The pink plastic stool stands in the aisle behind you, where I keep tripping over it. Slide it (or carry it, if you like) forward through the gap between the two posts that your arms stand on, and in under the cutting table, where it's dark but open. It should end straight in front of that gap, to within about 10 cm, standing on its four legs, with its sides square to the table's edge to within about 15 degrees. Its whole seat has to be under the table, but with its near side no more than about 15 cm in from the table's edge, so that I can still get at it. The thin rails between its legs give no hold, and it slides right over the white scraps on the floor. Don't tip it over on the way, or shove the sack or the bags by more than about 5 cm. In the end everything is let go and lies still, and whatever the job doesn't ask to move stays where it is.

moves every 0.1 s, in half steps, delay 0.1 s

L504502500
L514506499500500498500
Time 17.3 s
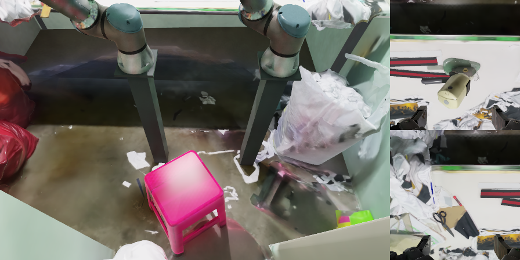C557 R606582546502587549400501504087 L427583555502587550400499505087

L532514498498500496500
L552524496495500492500
L576534493493500490500
L597546487491500487500
L619556480489500485500
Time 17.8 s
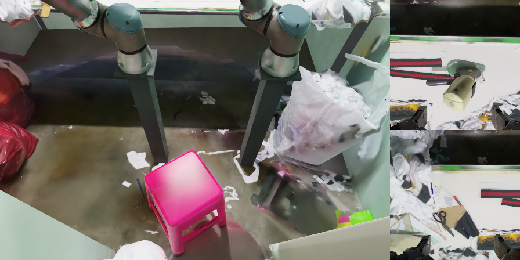C557 R606582546502587549400501504087 L433585554504587549400502505087

L636564471487500483500
L652574460485500483500
L663582445483498483500
L670588430481498483500
L675594414479498485500
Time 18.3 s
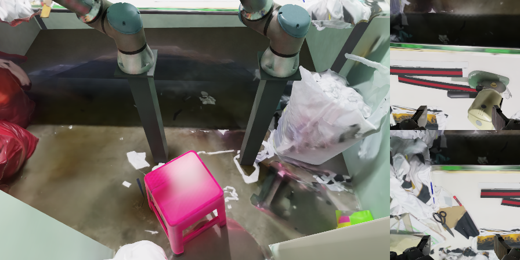C557 R606582546502587549400501504087 L454595550512590542401511504087

L675600398477496486500
L672604382477496488500
L663608369477496490500
L655610355477496492500
L640612344478494494500
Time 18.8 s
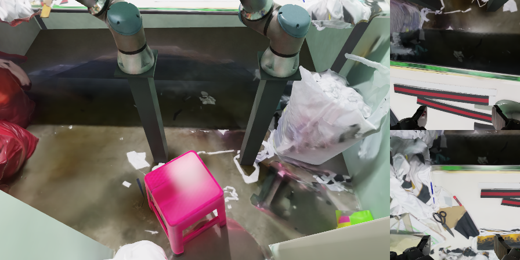C557 R606582546502587549400501504087 L480610535518593532402519501087

L625612335480494497500
L609612328482494499500
L592612323484494501500
L576610324486494501500
L558606328486494501500
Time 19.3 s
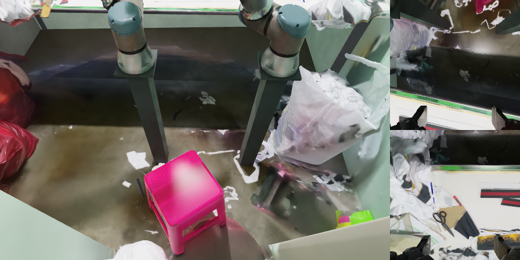C557 R606582546502587549400501504087 L499627510519596523402521496087

L543604333488494503500
L529600340490492503500
L516596349494492502500
L507590361496494502500
L497584372498494500500
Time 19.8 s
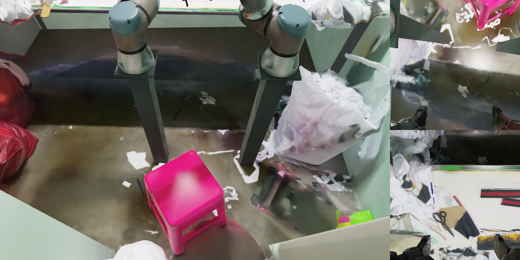C557 R606582546502587549400501504087 L506642485517597517402519491087

L492576386
L487570399500494500500
L486562413
L485554427
L486546441
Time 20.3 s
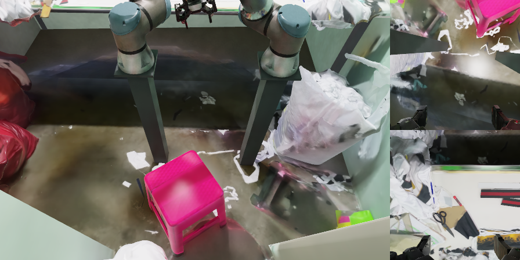C557 R606582546502587549400501504087 L505654468517597517402519488087

L487536455
L490526469
L495516480
L497508488
L498504494
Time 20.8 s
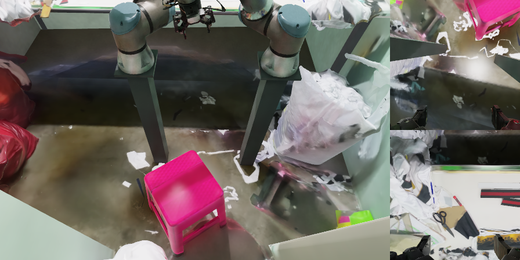C557 R606582546502587549400501504087 L503659462516597518403519487087

L500502496
hold
hold
L502500496500498498500
L511500485500496498500
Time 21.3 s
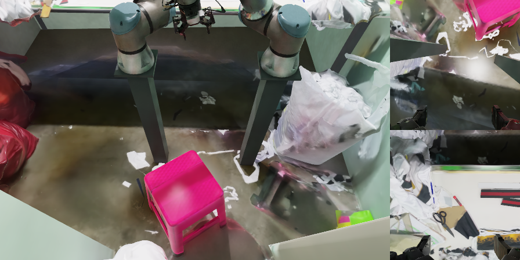C557 R606582546502587549400501504087 L503659461516597518403519487087

L522502468502494496500
L534506446503492492500
L549508419503488490500
L559514390505486486500
L563522361505482482500
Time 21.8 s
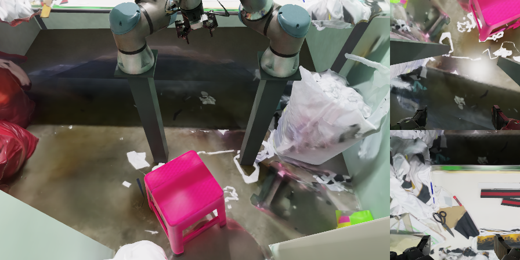C557 R606582546502587549400501504087 L506660455519596519404522484087

L563532333504482478500
L557544310502480474500
L546560286500480470500
L530574269498478466500
L512590259494478464500
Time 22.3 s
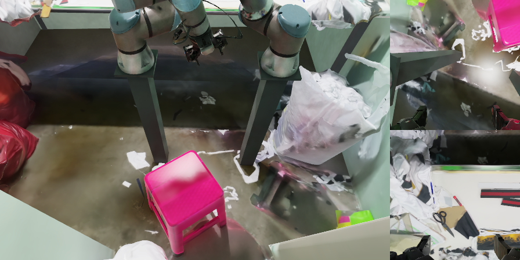C557 R606582546502587549400501504087 L515665431528593524409533476087

L501574313494484472500
L483586311490486471500
L467598310488486469500
L448614299484486465500
L428630296479486463500
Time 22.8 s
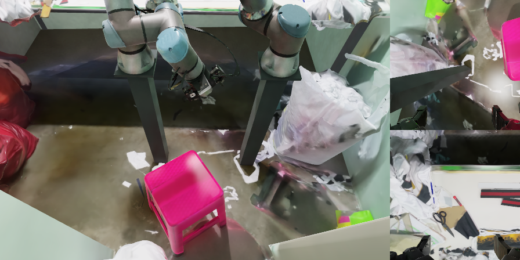C557 R606582546502587549400501504087 L515678400540588524418546466087

L413640305475488464500
L402644322474488466500
L395642345472490468500
L397634369472492472500
L403622394472494476500
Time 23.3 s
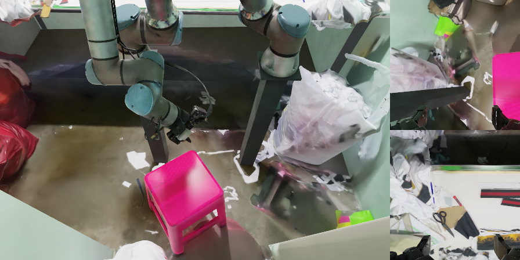C557 R606582546502587549400501504087 L503698372555582517430556455087

L414606418475496480500
L430586439479498483500
L449564457485498489500
L468542472489500493500
L481524483494500496500
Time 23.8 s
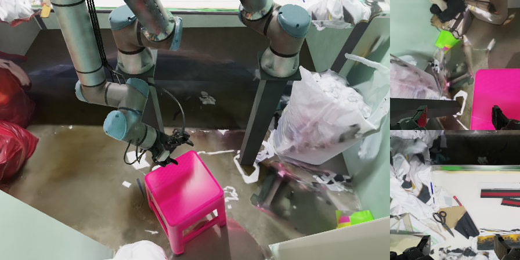C557 R606582546502587549400501504087 L491713360563577509437557447087

L491512491
L496506494
L498504496
L500502498
hold
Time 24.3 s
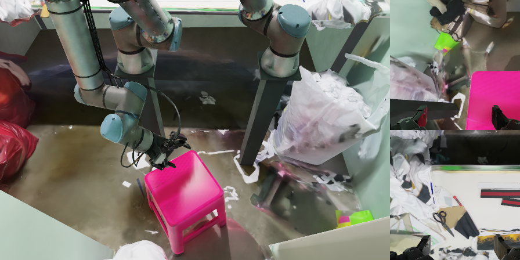C557 R606582546502587549400501504087 L489715358564577507438557446087

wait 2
L500502498500498500500
L495508492498494500500
L489518483494488500500
L478530471490480501500
L469544458484472503500
L458558445480464503500
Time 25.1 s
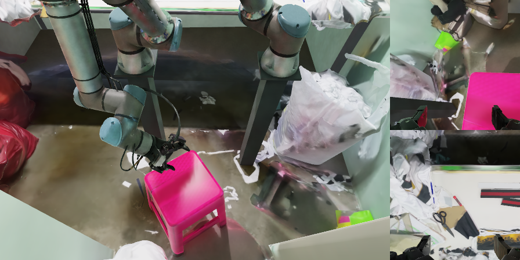C557 R606582546502587549400501504087 L488717356563577508440555442087

L447572435476458504500
L441584428472452502500
L433596422468444502500
L428608419466440502500
L424618419466434500500
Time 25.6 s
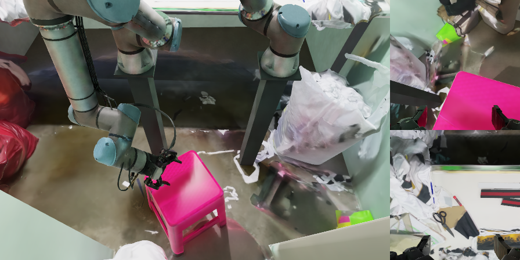C557 R606582546502587549400501504087 L480728346560579511455545423087

L420626419464430500500
L418632421464428498500
L417636425466426496500
L417640431466426496500
L418640439468426494500
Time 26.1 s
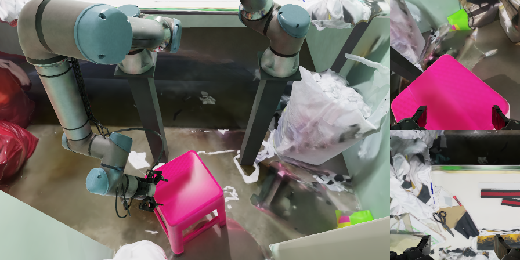C557 R606582546502587549400501504087 L469747334555582517486529405087

L420638447468426494500
L425636455469428492500
L429630463473432492500
L436622468475436492500
L442612476479442491500
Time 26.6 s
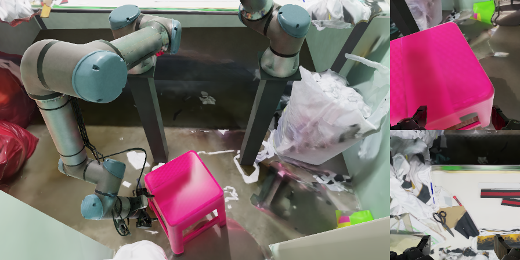C557 R606582546502587549400501504087 L457767325550583523524513404087

L449598481481448491500
L457584487483456493500
L465566492487466493500
L476548496492474495500
L484530497496484496500
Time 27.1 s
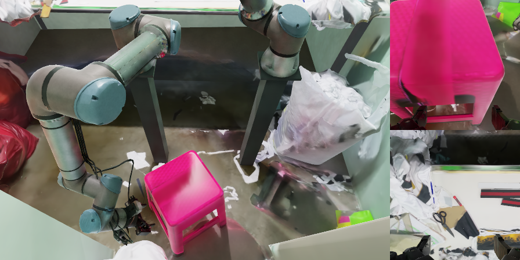C557 R606582546502587549400501504087 L450781322547584528548502412087

L490518501498490498500
L494510500
L496504502
hold
hold
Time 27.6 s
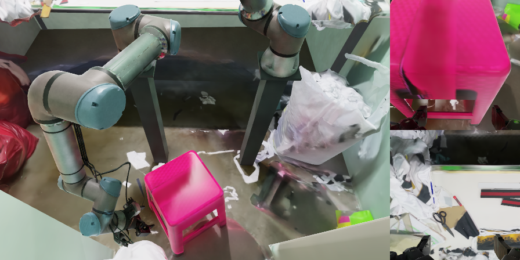C557 R606582546502587549400501504087 L449784322547584529553500415087

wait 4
L502512502
L504522506500502500500
L507530508
L509536507502502498500
L511540509
L513542511502502496500
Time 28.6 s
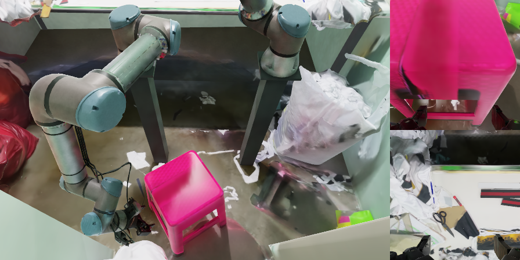C557 R606582546502587549400501504087 L449787323547583529552500415087

L515544511
L513536509
L517534511502500496500
L521534513
L525534514504500494500
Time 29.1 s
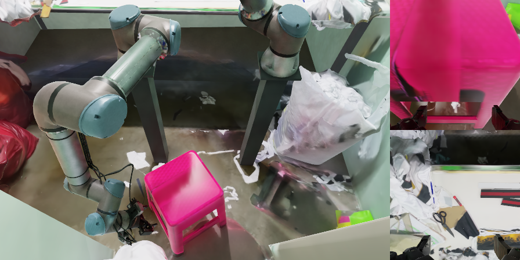C557 R606582546502587549400501504087 L450793325548582530552500414087

L529536516504500494500
L525530514502500494500
L527522518502500494500
L531516520502500494500
L536512524502500494500
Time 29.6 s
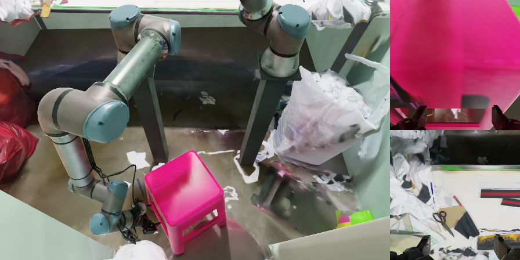C557 R606582546502587549400501504087 L454798328551580531552500414087

L540510527504500494500
L534508522
L532506526
L530504530504500496500
L530502534504500496500
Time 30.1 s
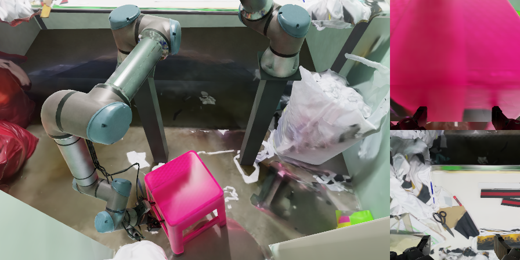C557 R606582546502587549400501504087 L458799331553579532552500414087

L533502538504500494500
L533500540504500494500
L533500542504500494500
L533500542504500494500
L531500544504500494500
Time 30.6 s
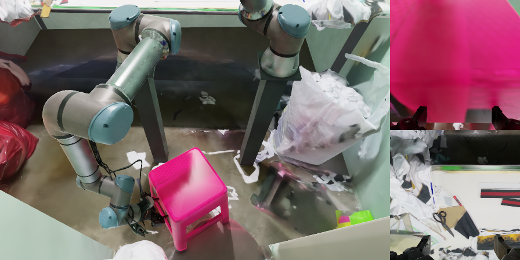C557 R606582546502587549400501504087 L463799337555577533552500414087

L531500544504500494500
L531500544502500494500
L531500544502500494500
L529500544
L529500544504500494500
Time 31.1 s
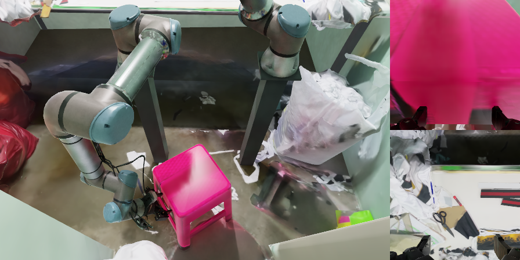C557 R606582546502587549400501504087 L467799343557574534551500414087

L529500544504500496500
L529500544504500496500
L529500544504500496500
L529500544504500494500
L529500544504500494500
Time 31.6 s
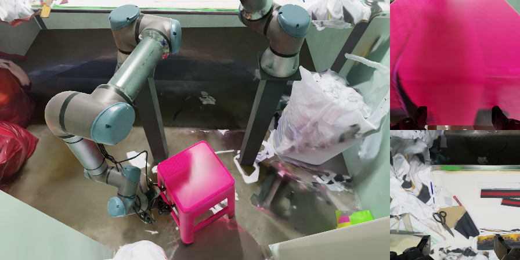C557 R606582546502587549400501504087 L470799349559572536551500414087

L529500544502500494500
L529500542
L529500542502498496500
L531500542502498496500
L531500544504498494500
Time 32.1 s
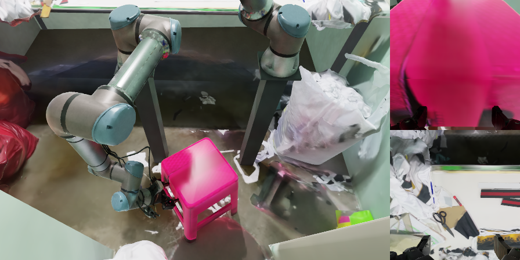C557 R606582546502587549400501504087 L474799356561570537551500414087

L531500544504500494500
L531500544504500494500
L531500544504500494500
L529500542
L516502525502500494500
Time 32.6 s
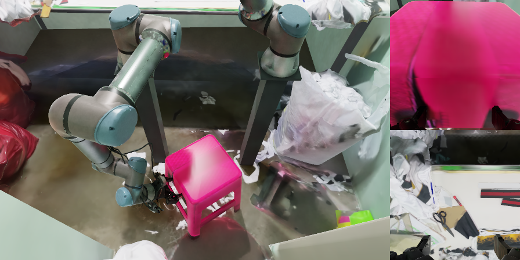C557 R606582546502587549400501504087 L478799362563568538552500414087

L500502506500500494500
L489502491500500494500
L484506477500500494500
L484508465500500494500
L485510459500500494500
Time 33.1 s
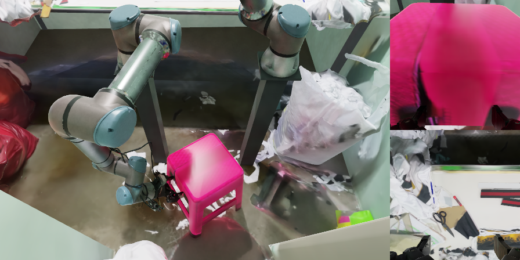C557 R606582546502587549400501504087 L479800363565566538552499415087

L487512455497500492500
L489514455497500492500
L491512460498500494500
L495514460
L499514460500500494500
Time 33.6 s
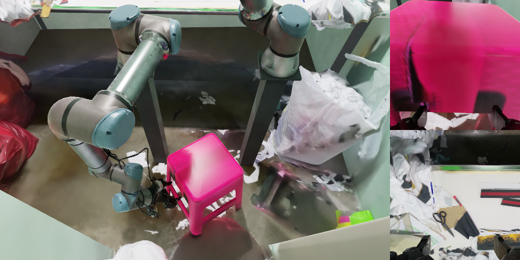C557 R606582546502587549400501504087 L477801357567564538552497415087

L503516460
L505516462
L508516463498500494500
L508516465
L506514470
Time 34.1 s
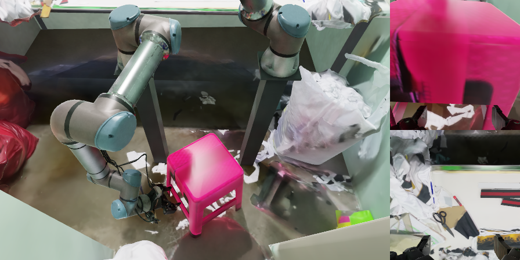C557 R606582546502587549400501504087 L476804351568563538552495415087

L506514474
L508512475
L509512479500500496500
L509512481
L509512483
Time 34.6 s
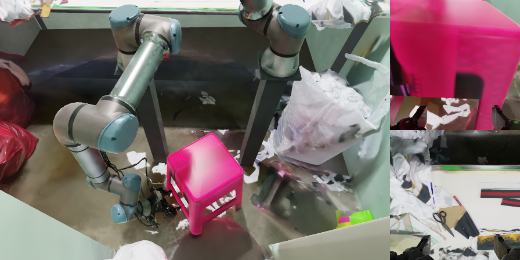C557 R606582546502587549400501504087 L477806347569562537552494415087

L509510483
L509510485
L507508487
L507508487
L507506489500500498500
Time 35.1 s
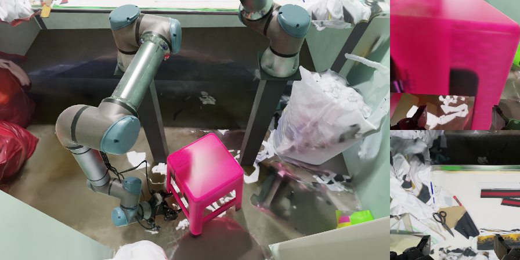C557 R606582546502587549400501504087 L478807345570561537552493415087

L507506489
L505506492
L505506492
L505506492
L505504492
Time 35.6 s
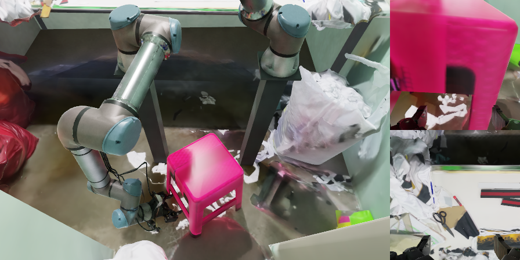C557 R606582546502587549400501504087 L478808344570561537551493415087

L505504492
L506504494498500498500
L506504494
L506504494
L506504494
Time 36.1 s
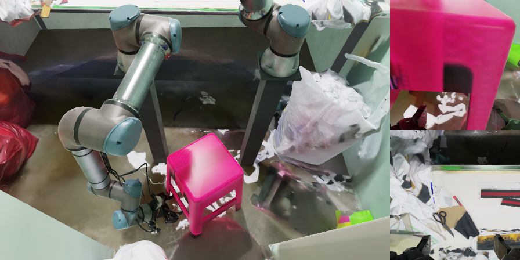C557 R606582546502587549400501504087 L479809343570560537551492415087

L505506492
L506504494
L506504496
L504502498
L504500498
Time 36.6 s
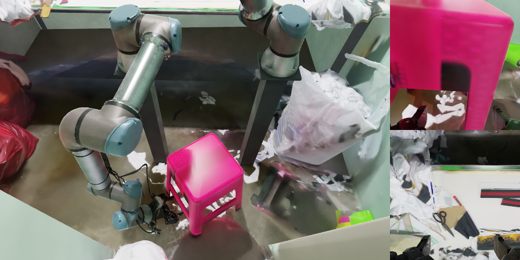C557 R606582546502587549400501504087 L479809342571560537551492415087

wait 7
L507502491502500498500
L515504483
L515504481
L520506477502498496500
L524506474
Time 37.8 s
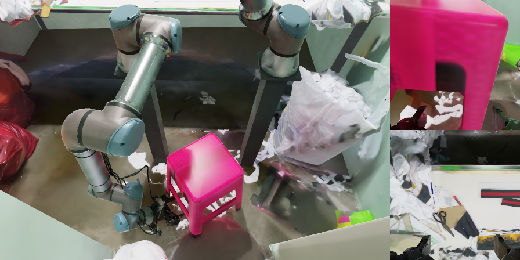C557 R606582546502587549400501504087 L481810340571560537551492415087

L528506470504498494500
L528506472504500494500
L532510476505498492500
L535512480507498487500
L539514483509498485500
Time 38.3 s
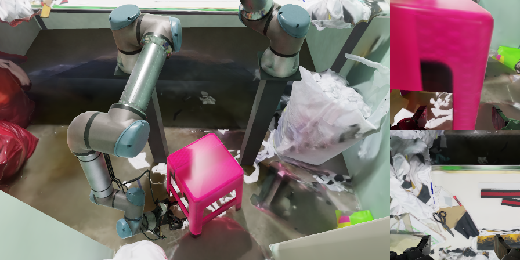C557 R606582546502587549400501504087 L485811336573557539552492415087

L533512488507498487500
L534516496505498490500
L534518504503498492500
L535520512504500494500
L533520514
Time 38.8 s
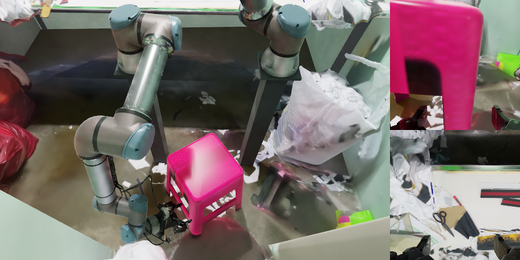C557 R606582546502587549400501504087 L490813335576551541552492415087

L533520518
L533522518
L535524520
L531522518
L533522518
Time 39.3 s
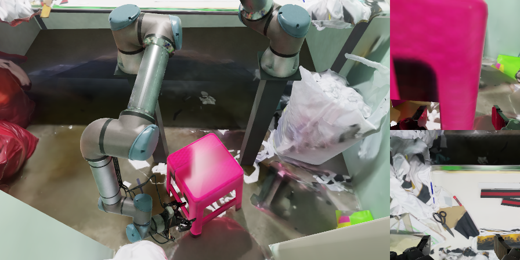C557 R606582546502587549400501504087 L495816337576549542552492415087

L533522518
L533522518
L533522518
L525516512
L523516512
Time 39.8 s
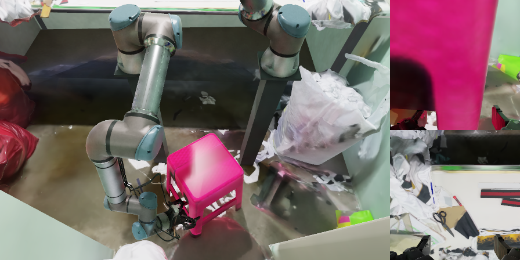C557 R606582546502587549400501504087 L500819340576549542552492415087

L521514511
L521514511
L521514511
L519514511
L519512509
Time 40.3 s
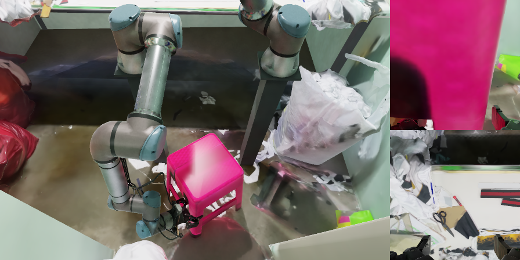C557 R606582546502587549400501504087 L504821342576549542552492415087

L517512509
L513508507
L508506505500500500460
L504504504500500500460
L502502502500500500460
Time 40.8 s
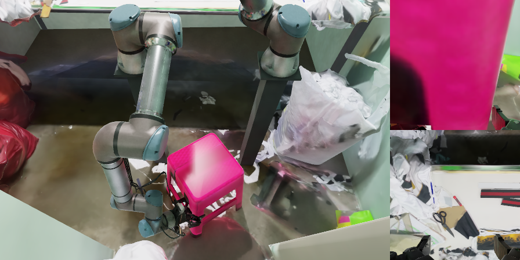C557 R606582546502587549400501504087 L506823343576549542552492415087

hold
L500500500500500500460
L500500500500498500460
L500500500500498500460
L500500500500498500460
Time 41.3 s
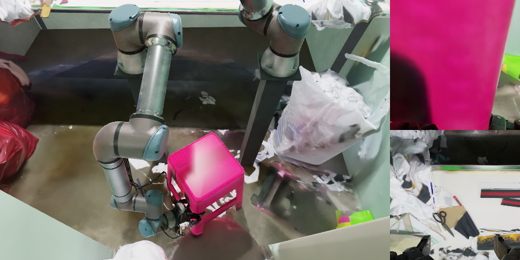C557 R606582546502587549400501504087 L506823343576549542552492415062

hold
hold
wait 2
L508494505498502502490
L515486511496502504490
L523480514495502508490
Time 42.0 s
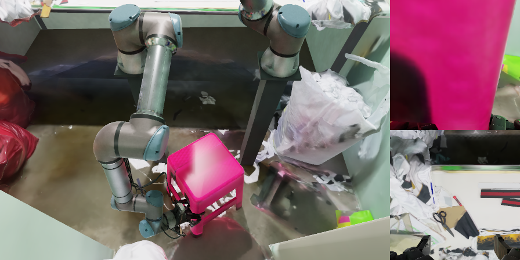C557 R606582546502587549400501504087 L506823344576549542552492415062

L523478510494500506490
L516482505496500506490
L510488501
L506492500
L502494498
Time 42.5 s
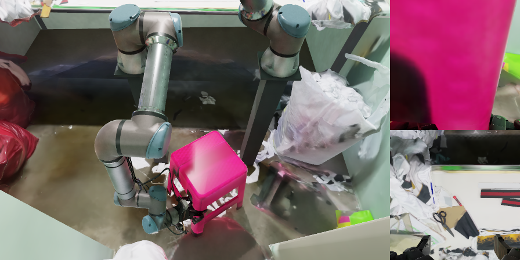C557 R606582546502587549400501504087 L509821346574553541553492415062

L502496498
L500498496
hold
hold
hold
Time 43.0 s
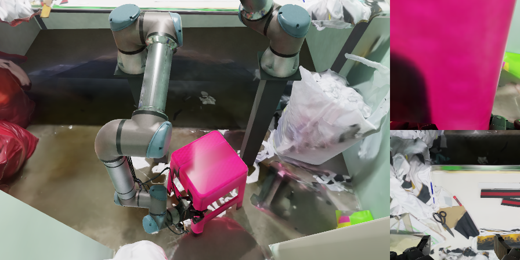C557 R606582546502587549400501504087 L509820345574553541553492415062

hold
L503500510498502498490
L503500522498504498490
L506500530498506498490
L509500538
L511500543
L511500545
L513500549
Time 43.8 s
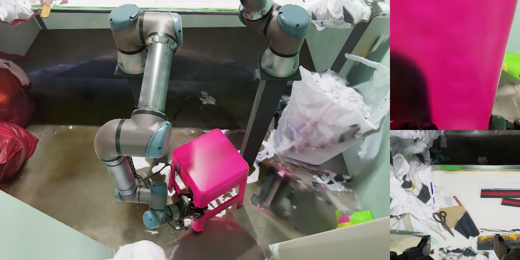C557 R606582546502587549400501504087 L510820349575553539551491414062

L515500551
L515500551
L517500551502494500490
L517500551502488500490
L519502551500484502490
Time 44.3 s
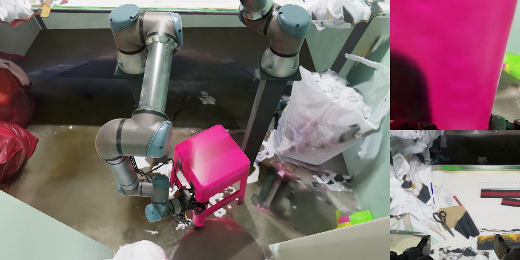C557 R606582546502587549400501504087 L512820356575553539551491414062

L520502553500480502490
L520502553500480502490
L517502547500482500490
L519500547502474500490
L519500547502466500490
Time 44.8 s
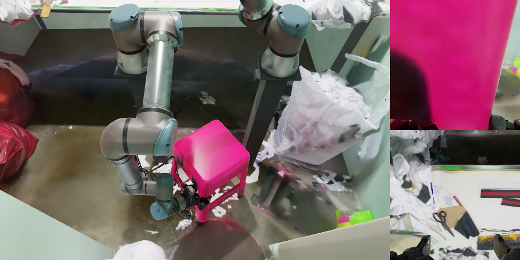C557 R606582546502587549400501504087 L515820362571554545558491419062

L519500541502466500490
L519500541500458500490
L519500543500452500490
L519500545500446500490
L519500547500442500490
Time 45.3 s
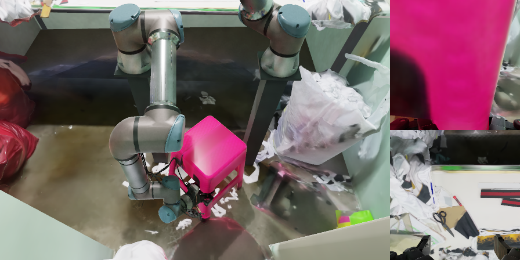C557 R606582546502587549400501504087 L518820368561553558573491432061

L519500545500438500490
L521500545500438500490
L525500542500444500490
L529502542500450500490
L531502542500456500490
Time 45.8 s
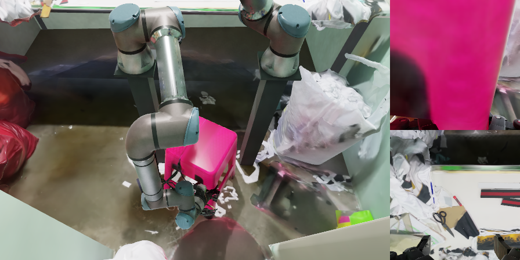C557 R606582546502587549400501504087 L521820374541554574590491457061

L531502538502464500490
L527502540502472500490
L525502544502480502490
L521502547502486502490
L521502551500488502490
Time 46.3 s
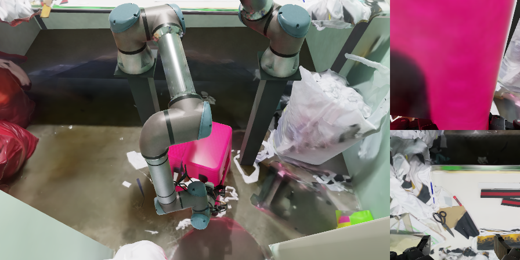C557 R606582546502587549400501504087 L526820379528554580596491473061

L520502553500490500490
L519502551500492500490
L521502549500492500490
L519502547500492500490
L519502547500494500490
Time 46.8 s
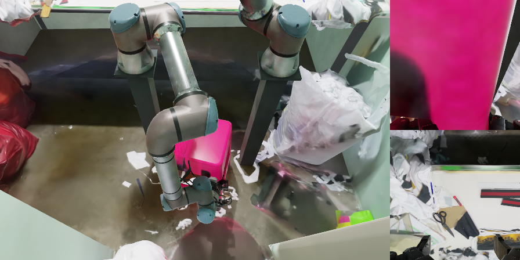C557 R606582546502587549400501504087 L529820386524554581597491478061

L517500549
L515500549
L515500551
L514500551502498500490
L514500553
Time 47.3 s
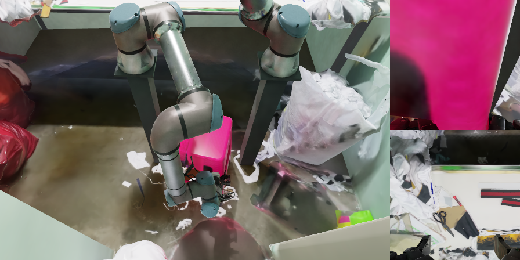C557 R606582546502587549400501504087 L531820393522554581598491480061

L514500553502496500490
L514500551
L514500551
L512500551
L512502551
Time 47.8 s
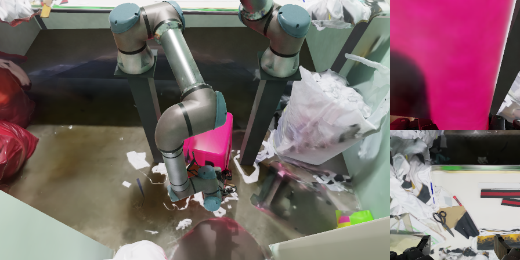C557 R606582546502587549400501504087 L533820400521553582598491481061

L512502551
L512502553500498500490
L512500553
L512500553
L510500551
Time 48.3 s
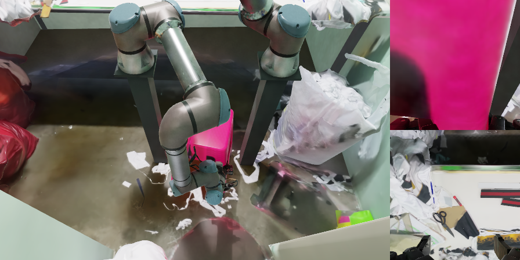C557 R606582546502587549400501504087 L535820407520554582598491482061

L510500551500498500490
L510500551
L510500553
L510500553500496500490
L508500554
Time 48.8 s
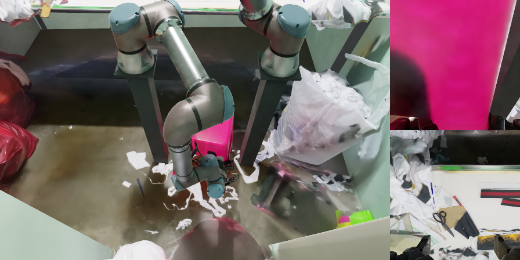C557 R606582546502587549400501504087 L537820414520554582598491483060

L508500554
L508500554
L508500552
L508500552
L508500552500498502490
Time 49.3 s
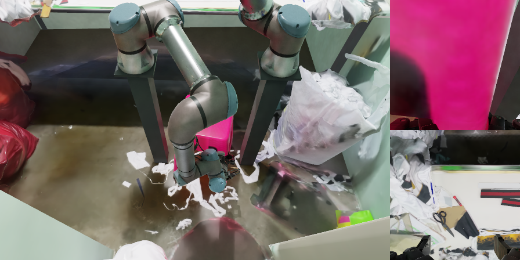C557 R606582546502587549400501504087 L538820421519554582598491484060

L508500554
L506500554
L506500554502496500490
L506500554
L506500556
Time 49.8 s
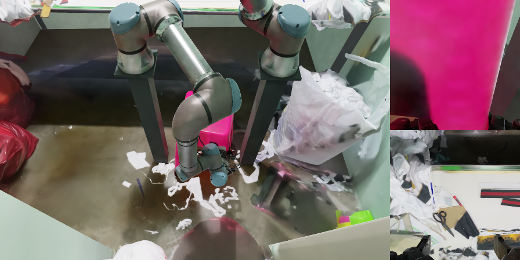C557 R606582546502587549400501504087 L540820428518554582598491485060

L504502556
L502502556
L502502558
L502502558
L502502558
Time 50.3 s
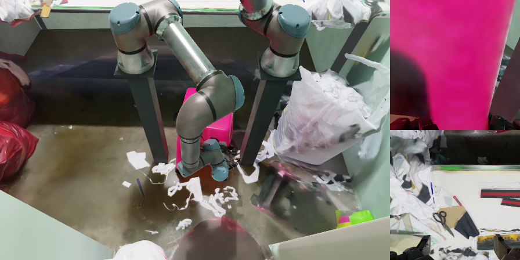C557 R606582546502587549400501504087 L541820435517554583599490486060

L502502558
L500502558500498502490
L500502558
L500502556
L500502556
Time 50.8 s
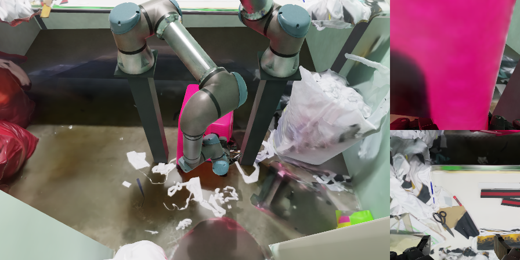C557 R606582546502587549400501504087 L542820443517554583599491486060

L500502556
L498502556
L498502558
L498502558
L498502558
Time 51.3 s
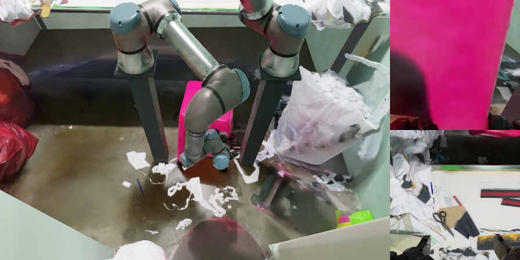C557 R606582546502587549400501504087 L543820450516554582599491487060

L498502558
L498502556
L498502556
L496502556
L496502556
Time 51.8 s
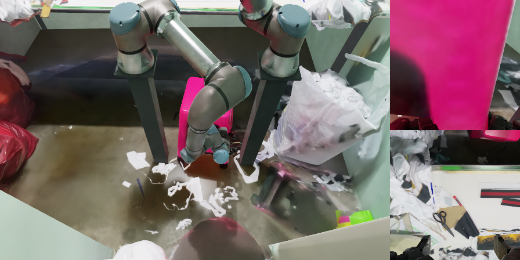C557 R606582546502587549400501504087 L543820458516554582599491487060

L496502556
L496500556
L496500558
L496500558
L498502556
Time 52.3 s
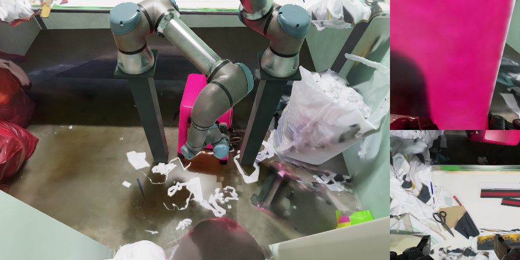C557 R606582546502587549400501504087 L543820465516554582599491487060

L498502556
L498502556
L496502556
L496502556
L496502556
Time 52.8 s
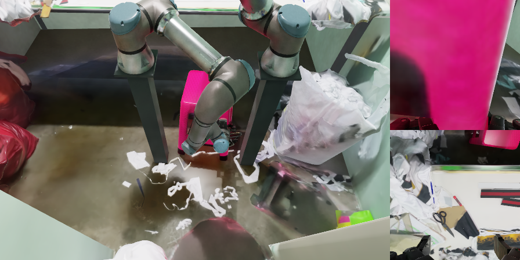C557 R606582546502587549400501504087 L544820472516554582599491487060

L496502556
L496500556
L496500556
L496500556
L496502556
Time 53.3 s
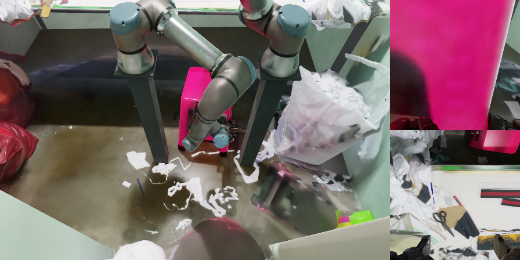C557 R606582546502587549400501504087 L544820480516554582599491487060

L496502556
L496502556
L496502556
L496500556
L494500555
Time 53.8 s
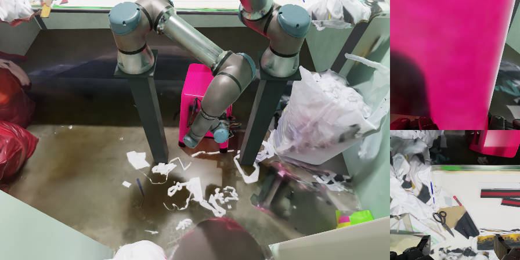C557 R606582546502587549400501504087 L545820487516554582599491487060

L494500555
L494502555
L496502554
L496502554
L496502554
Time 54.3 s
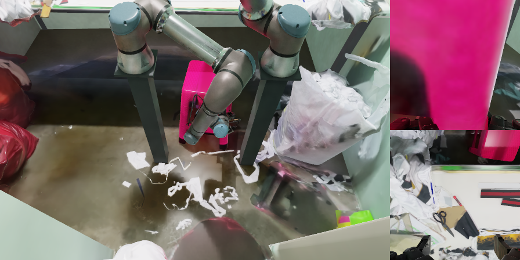C557 R606582546502587549400501504087 L545820495516554583599491487060

L496502554
L496502554
L496502554
L498502552
L498502552
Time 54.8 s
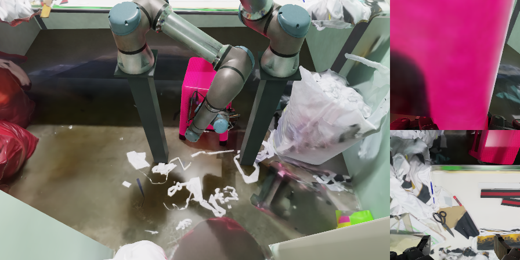C557 R606582546502587549400501504087 L545820502516554583599491486060

L498502552
L496502554
L496502554
L496502554
L496502554
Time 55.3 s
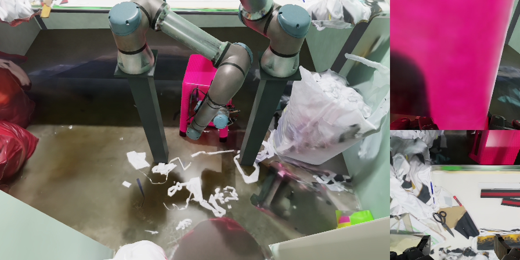C557 R606582546502587549400501504087 L546820510516554583599491486059

L496502554
L496500552
L496500552
L496502552
L496502552
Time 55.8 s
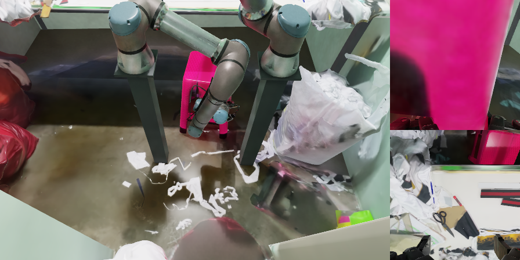C557 R606582546502587549400501504087 L546820517516554583599491486059

L496502552
L496502552
L496502552
L496502554
L496502552
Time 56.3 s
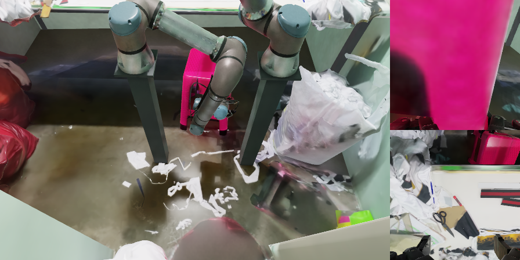C557 R606582546502587549400501504087 L547820524516554583599491486059

L496502552
L496502552
L496502552
L496502552
L496502552
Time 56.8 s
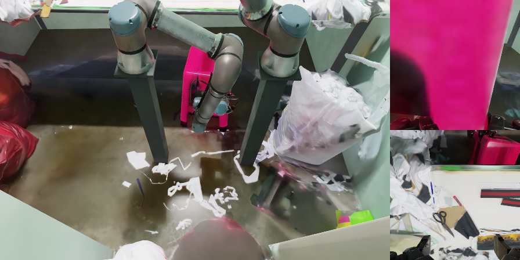C557 R606582546502587549400501504087 L547820532516554583599491486059

L496502552
L495502550
L495504550
L495504550
L495504550
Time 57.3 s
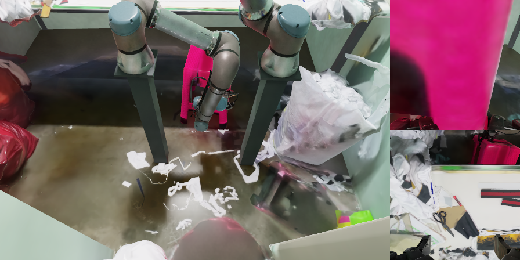C557 R606582546502587549400501504087 L547820539516554583599491486059

L495504550
L495504550
L495504550
L495502550
L495502550
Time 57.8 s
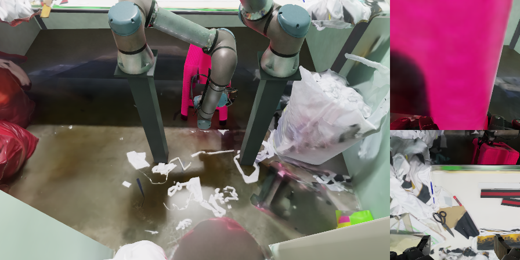C557 R606582546502587549400501504087 L548820547516554583599491486059

L495502550
L495504550
L495504550
L495506550
L495506550
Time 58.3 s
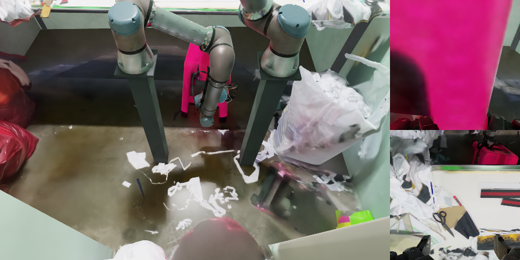C557 R606582546502587549400501504087 L548820554516554583599491487059

L495506550
L495506550
L495506548502500500490
L495506548
L494504536
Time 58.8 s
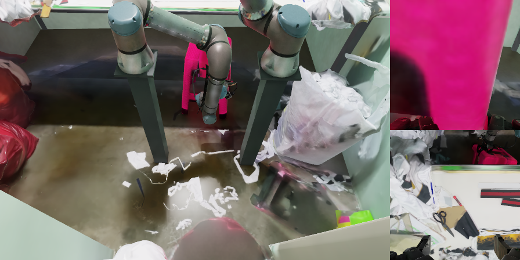C557 R606582546502587549400501504087 L548821562516554583599491486059

L494506534
L494506532
L494508532
L494508530502498500490
L494508528
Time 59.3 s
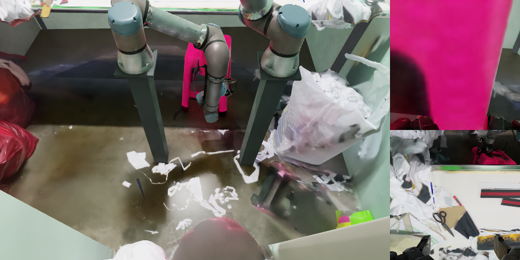C557 R606582546502587549400501504087 L549821567516553583599491486059

L494508526
L494508524
L494508522
L493508520
L493506519
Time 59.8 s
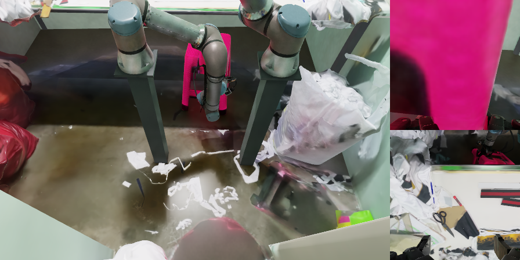C557 R606582546502587549400501504087 L549822571516552584599490487059

L493506517
L493506515502500502490
L493506513
L493508513
L493508511
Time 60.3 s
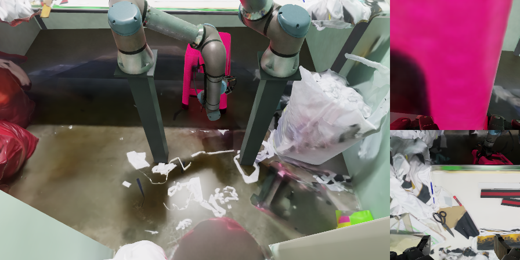C557 R606582546502587549400501504087 L549822574516552584599490487059

L491508511
L491508509
L491508509
L490510507
L490510507
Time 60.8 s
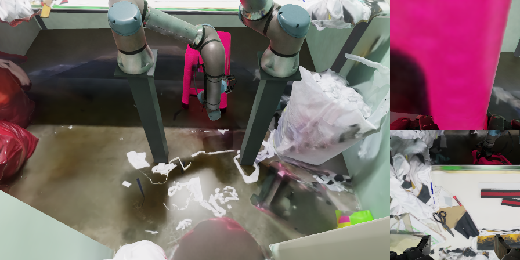C557 R606582546502587549400501504087 L549822575516551585599491487059

L490510507
L490510507
L490510507
L490510507
L490512505
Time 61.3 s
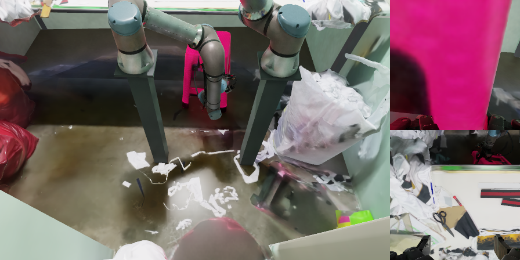C557 R606582546502587549400501504087 L549822577516551585599490487059

L490510503
L490510501
L490510499
L490510499
L490510499
L490510499
L490510499
L488510499
L488510499
L488510499
L488510499
L490510497
L490510497
L490510497500500502529
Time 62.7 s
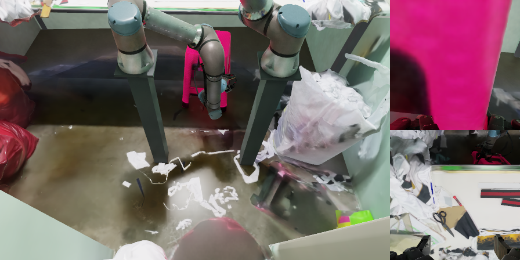C557 R606582546502587549400501504087 L549822578516551585599490487059

L490510497500500502529
L490510497500500502529
L488510495500500502529
L492506495500500500524
L494502494500500500509
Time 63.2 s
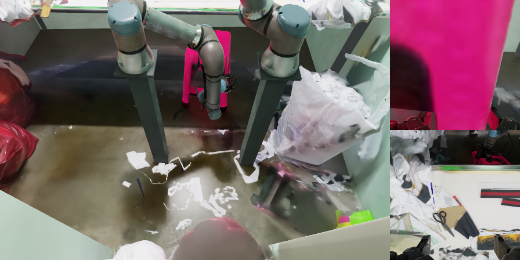C557 R606582546502587549400501504087 L549823577516551585599491487083

L493498484
L490492477
L492486468
L494480464
L495476460
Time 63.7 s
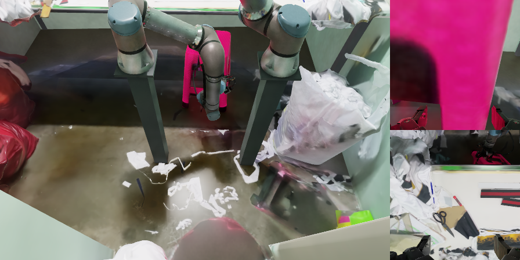C557 R606582546502587549400501504087 L547822575516551585599491487087

L493476458
L493476458
L493476458
L493476458
L493476458
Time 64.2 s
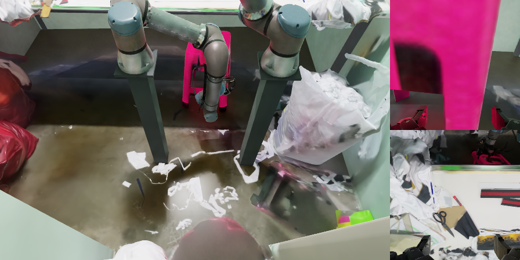C557 R606582546502587549400501504087 L546819569516551585599491487087

L493476458
L493478460
L495478462
L496474464
L496470466
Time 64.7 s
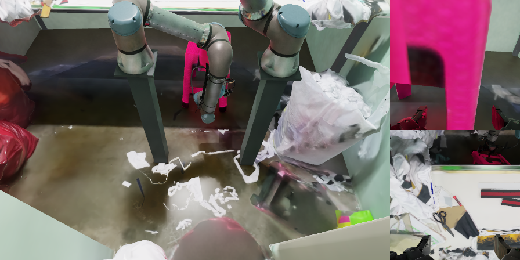C557 R606582546502587549400501504087 L545816563516551585599491487087

L496466466
L496472474
L496468476
L497464480
L497458482
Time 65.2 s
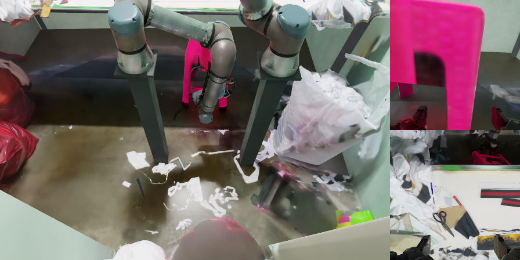C557 R606582546502587549400501504087 L544812558516551585599491487087

L499458484
L499466488
L499478492
L500486496
L502492498
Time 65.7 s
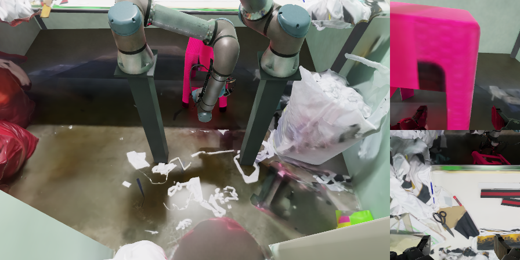C557 R606582546502587549400501504087 L544807556516551585599491487087

L502496500
hold
hold
hold
hold
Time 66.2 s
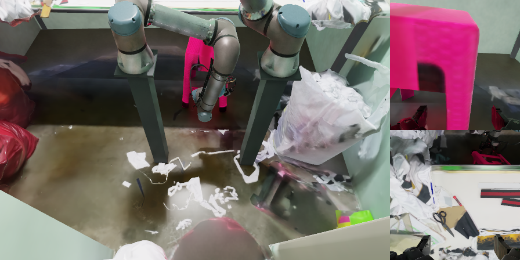C557 R606582546502587549400501504087 L544806556516551585599491487087

hold
hold
hold
hold
hold
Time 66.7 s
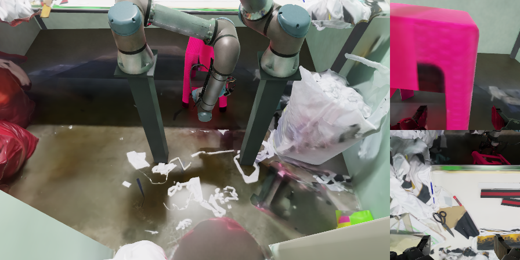C557 R606582546502587549400501504087 L544806556516551585599491487087

hold
hold
hold
hold
hold
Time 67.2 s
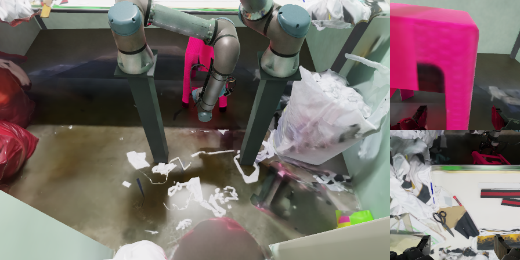C557 R606582546502587549400501504087 L544806556516551585599491487087

done
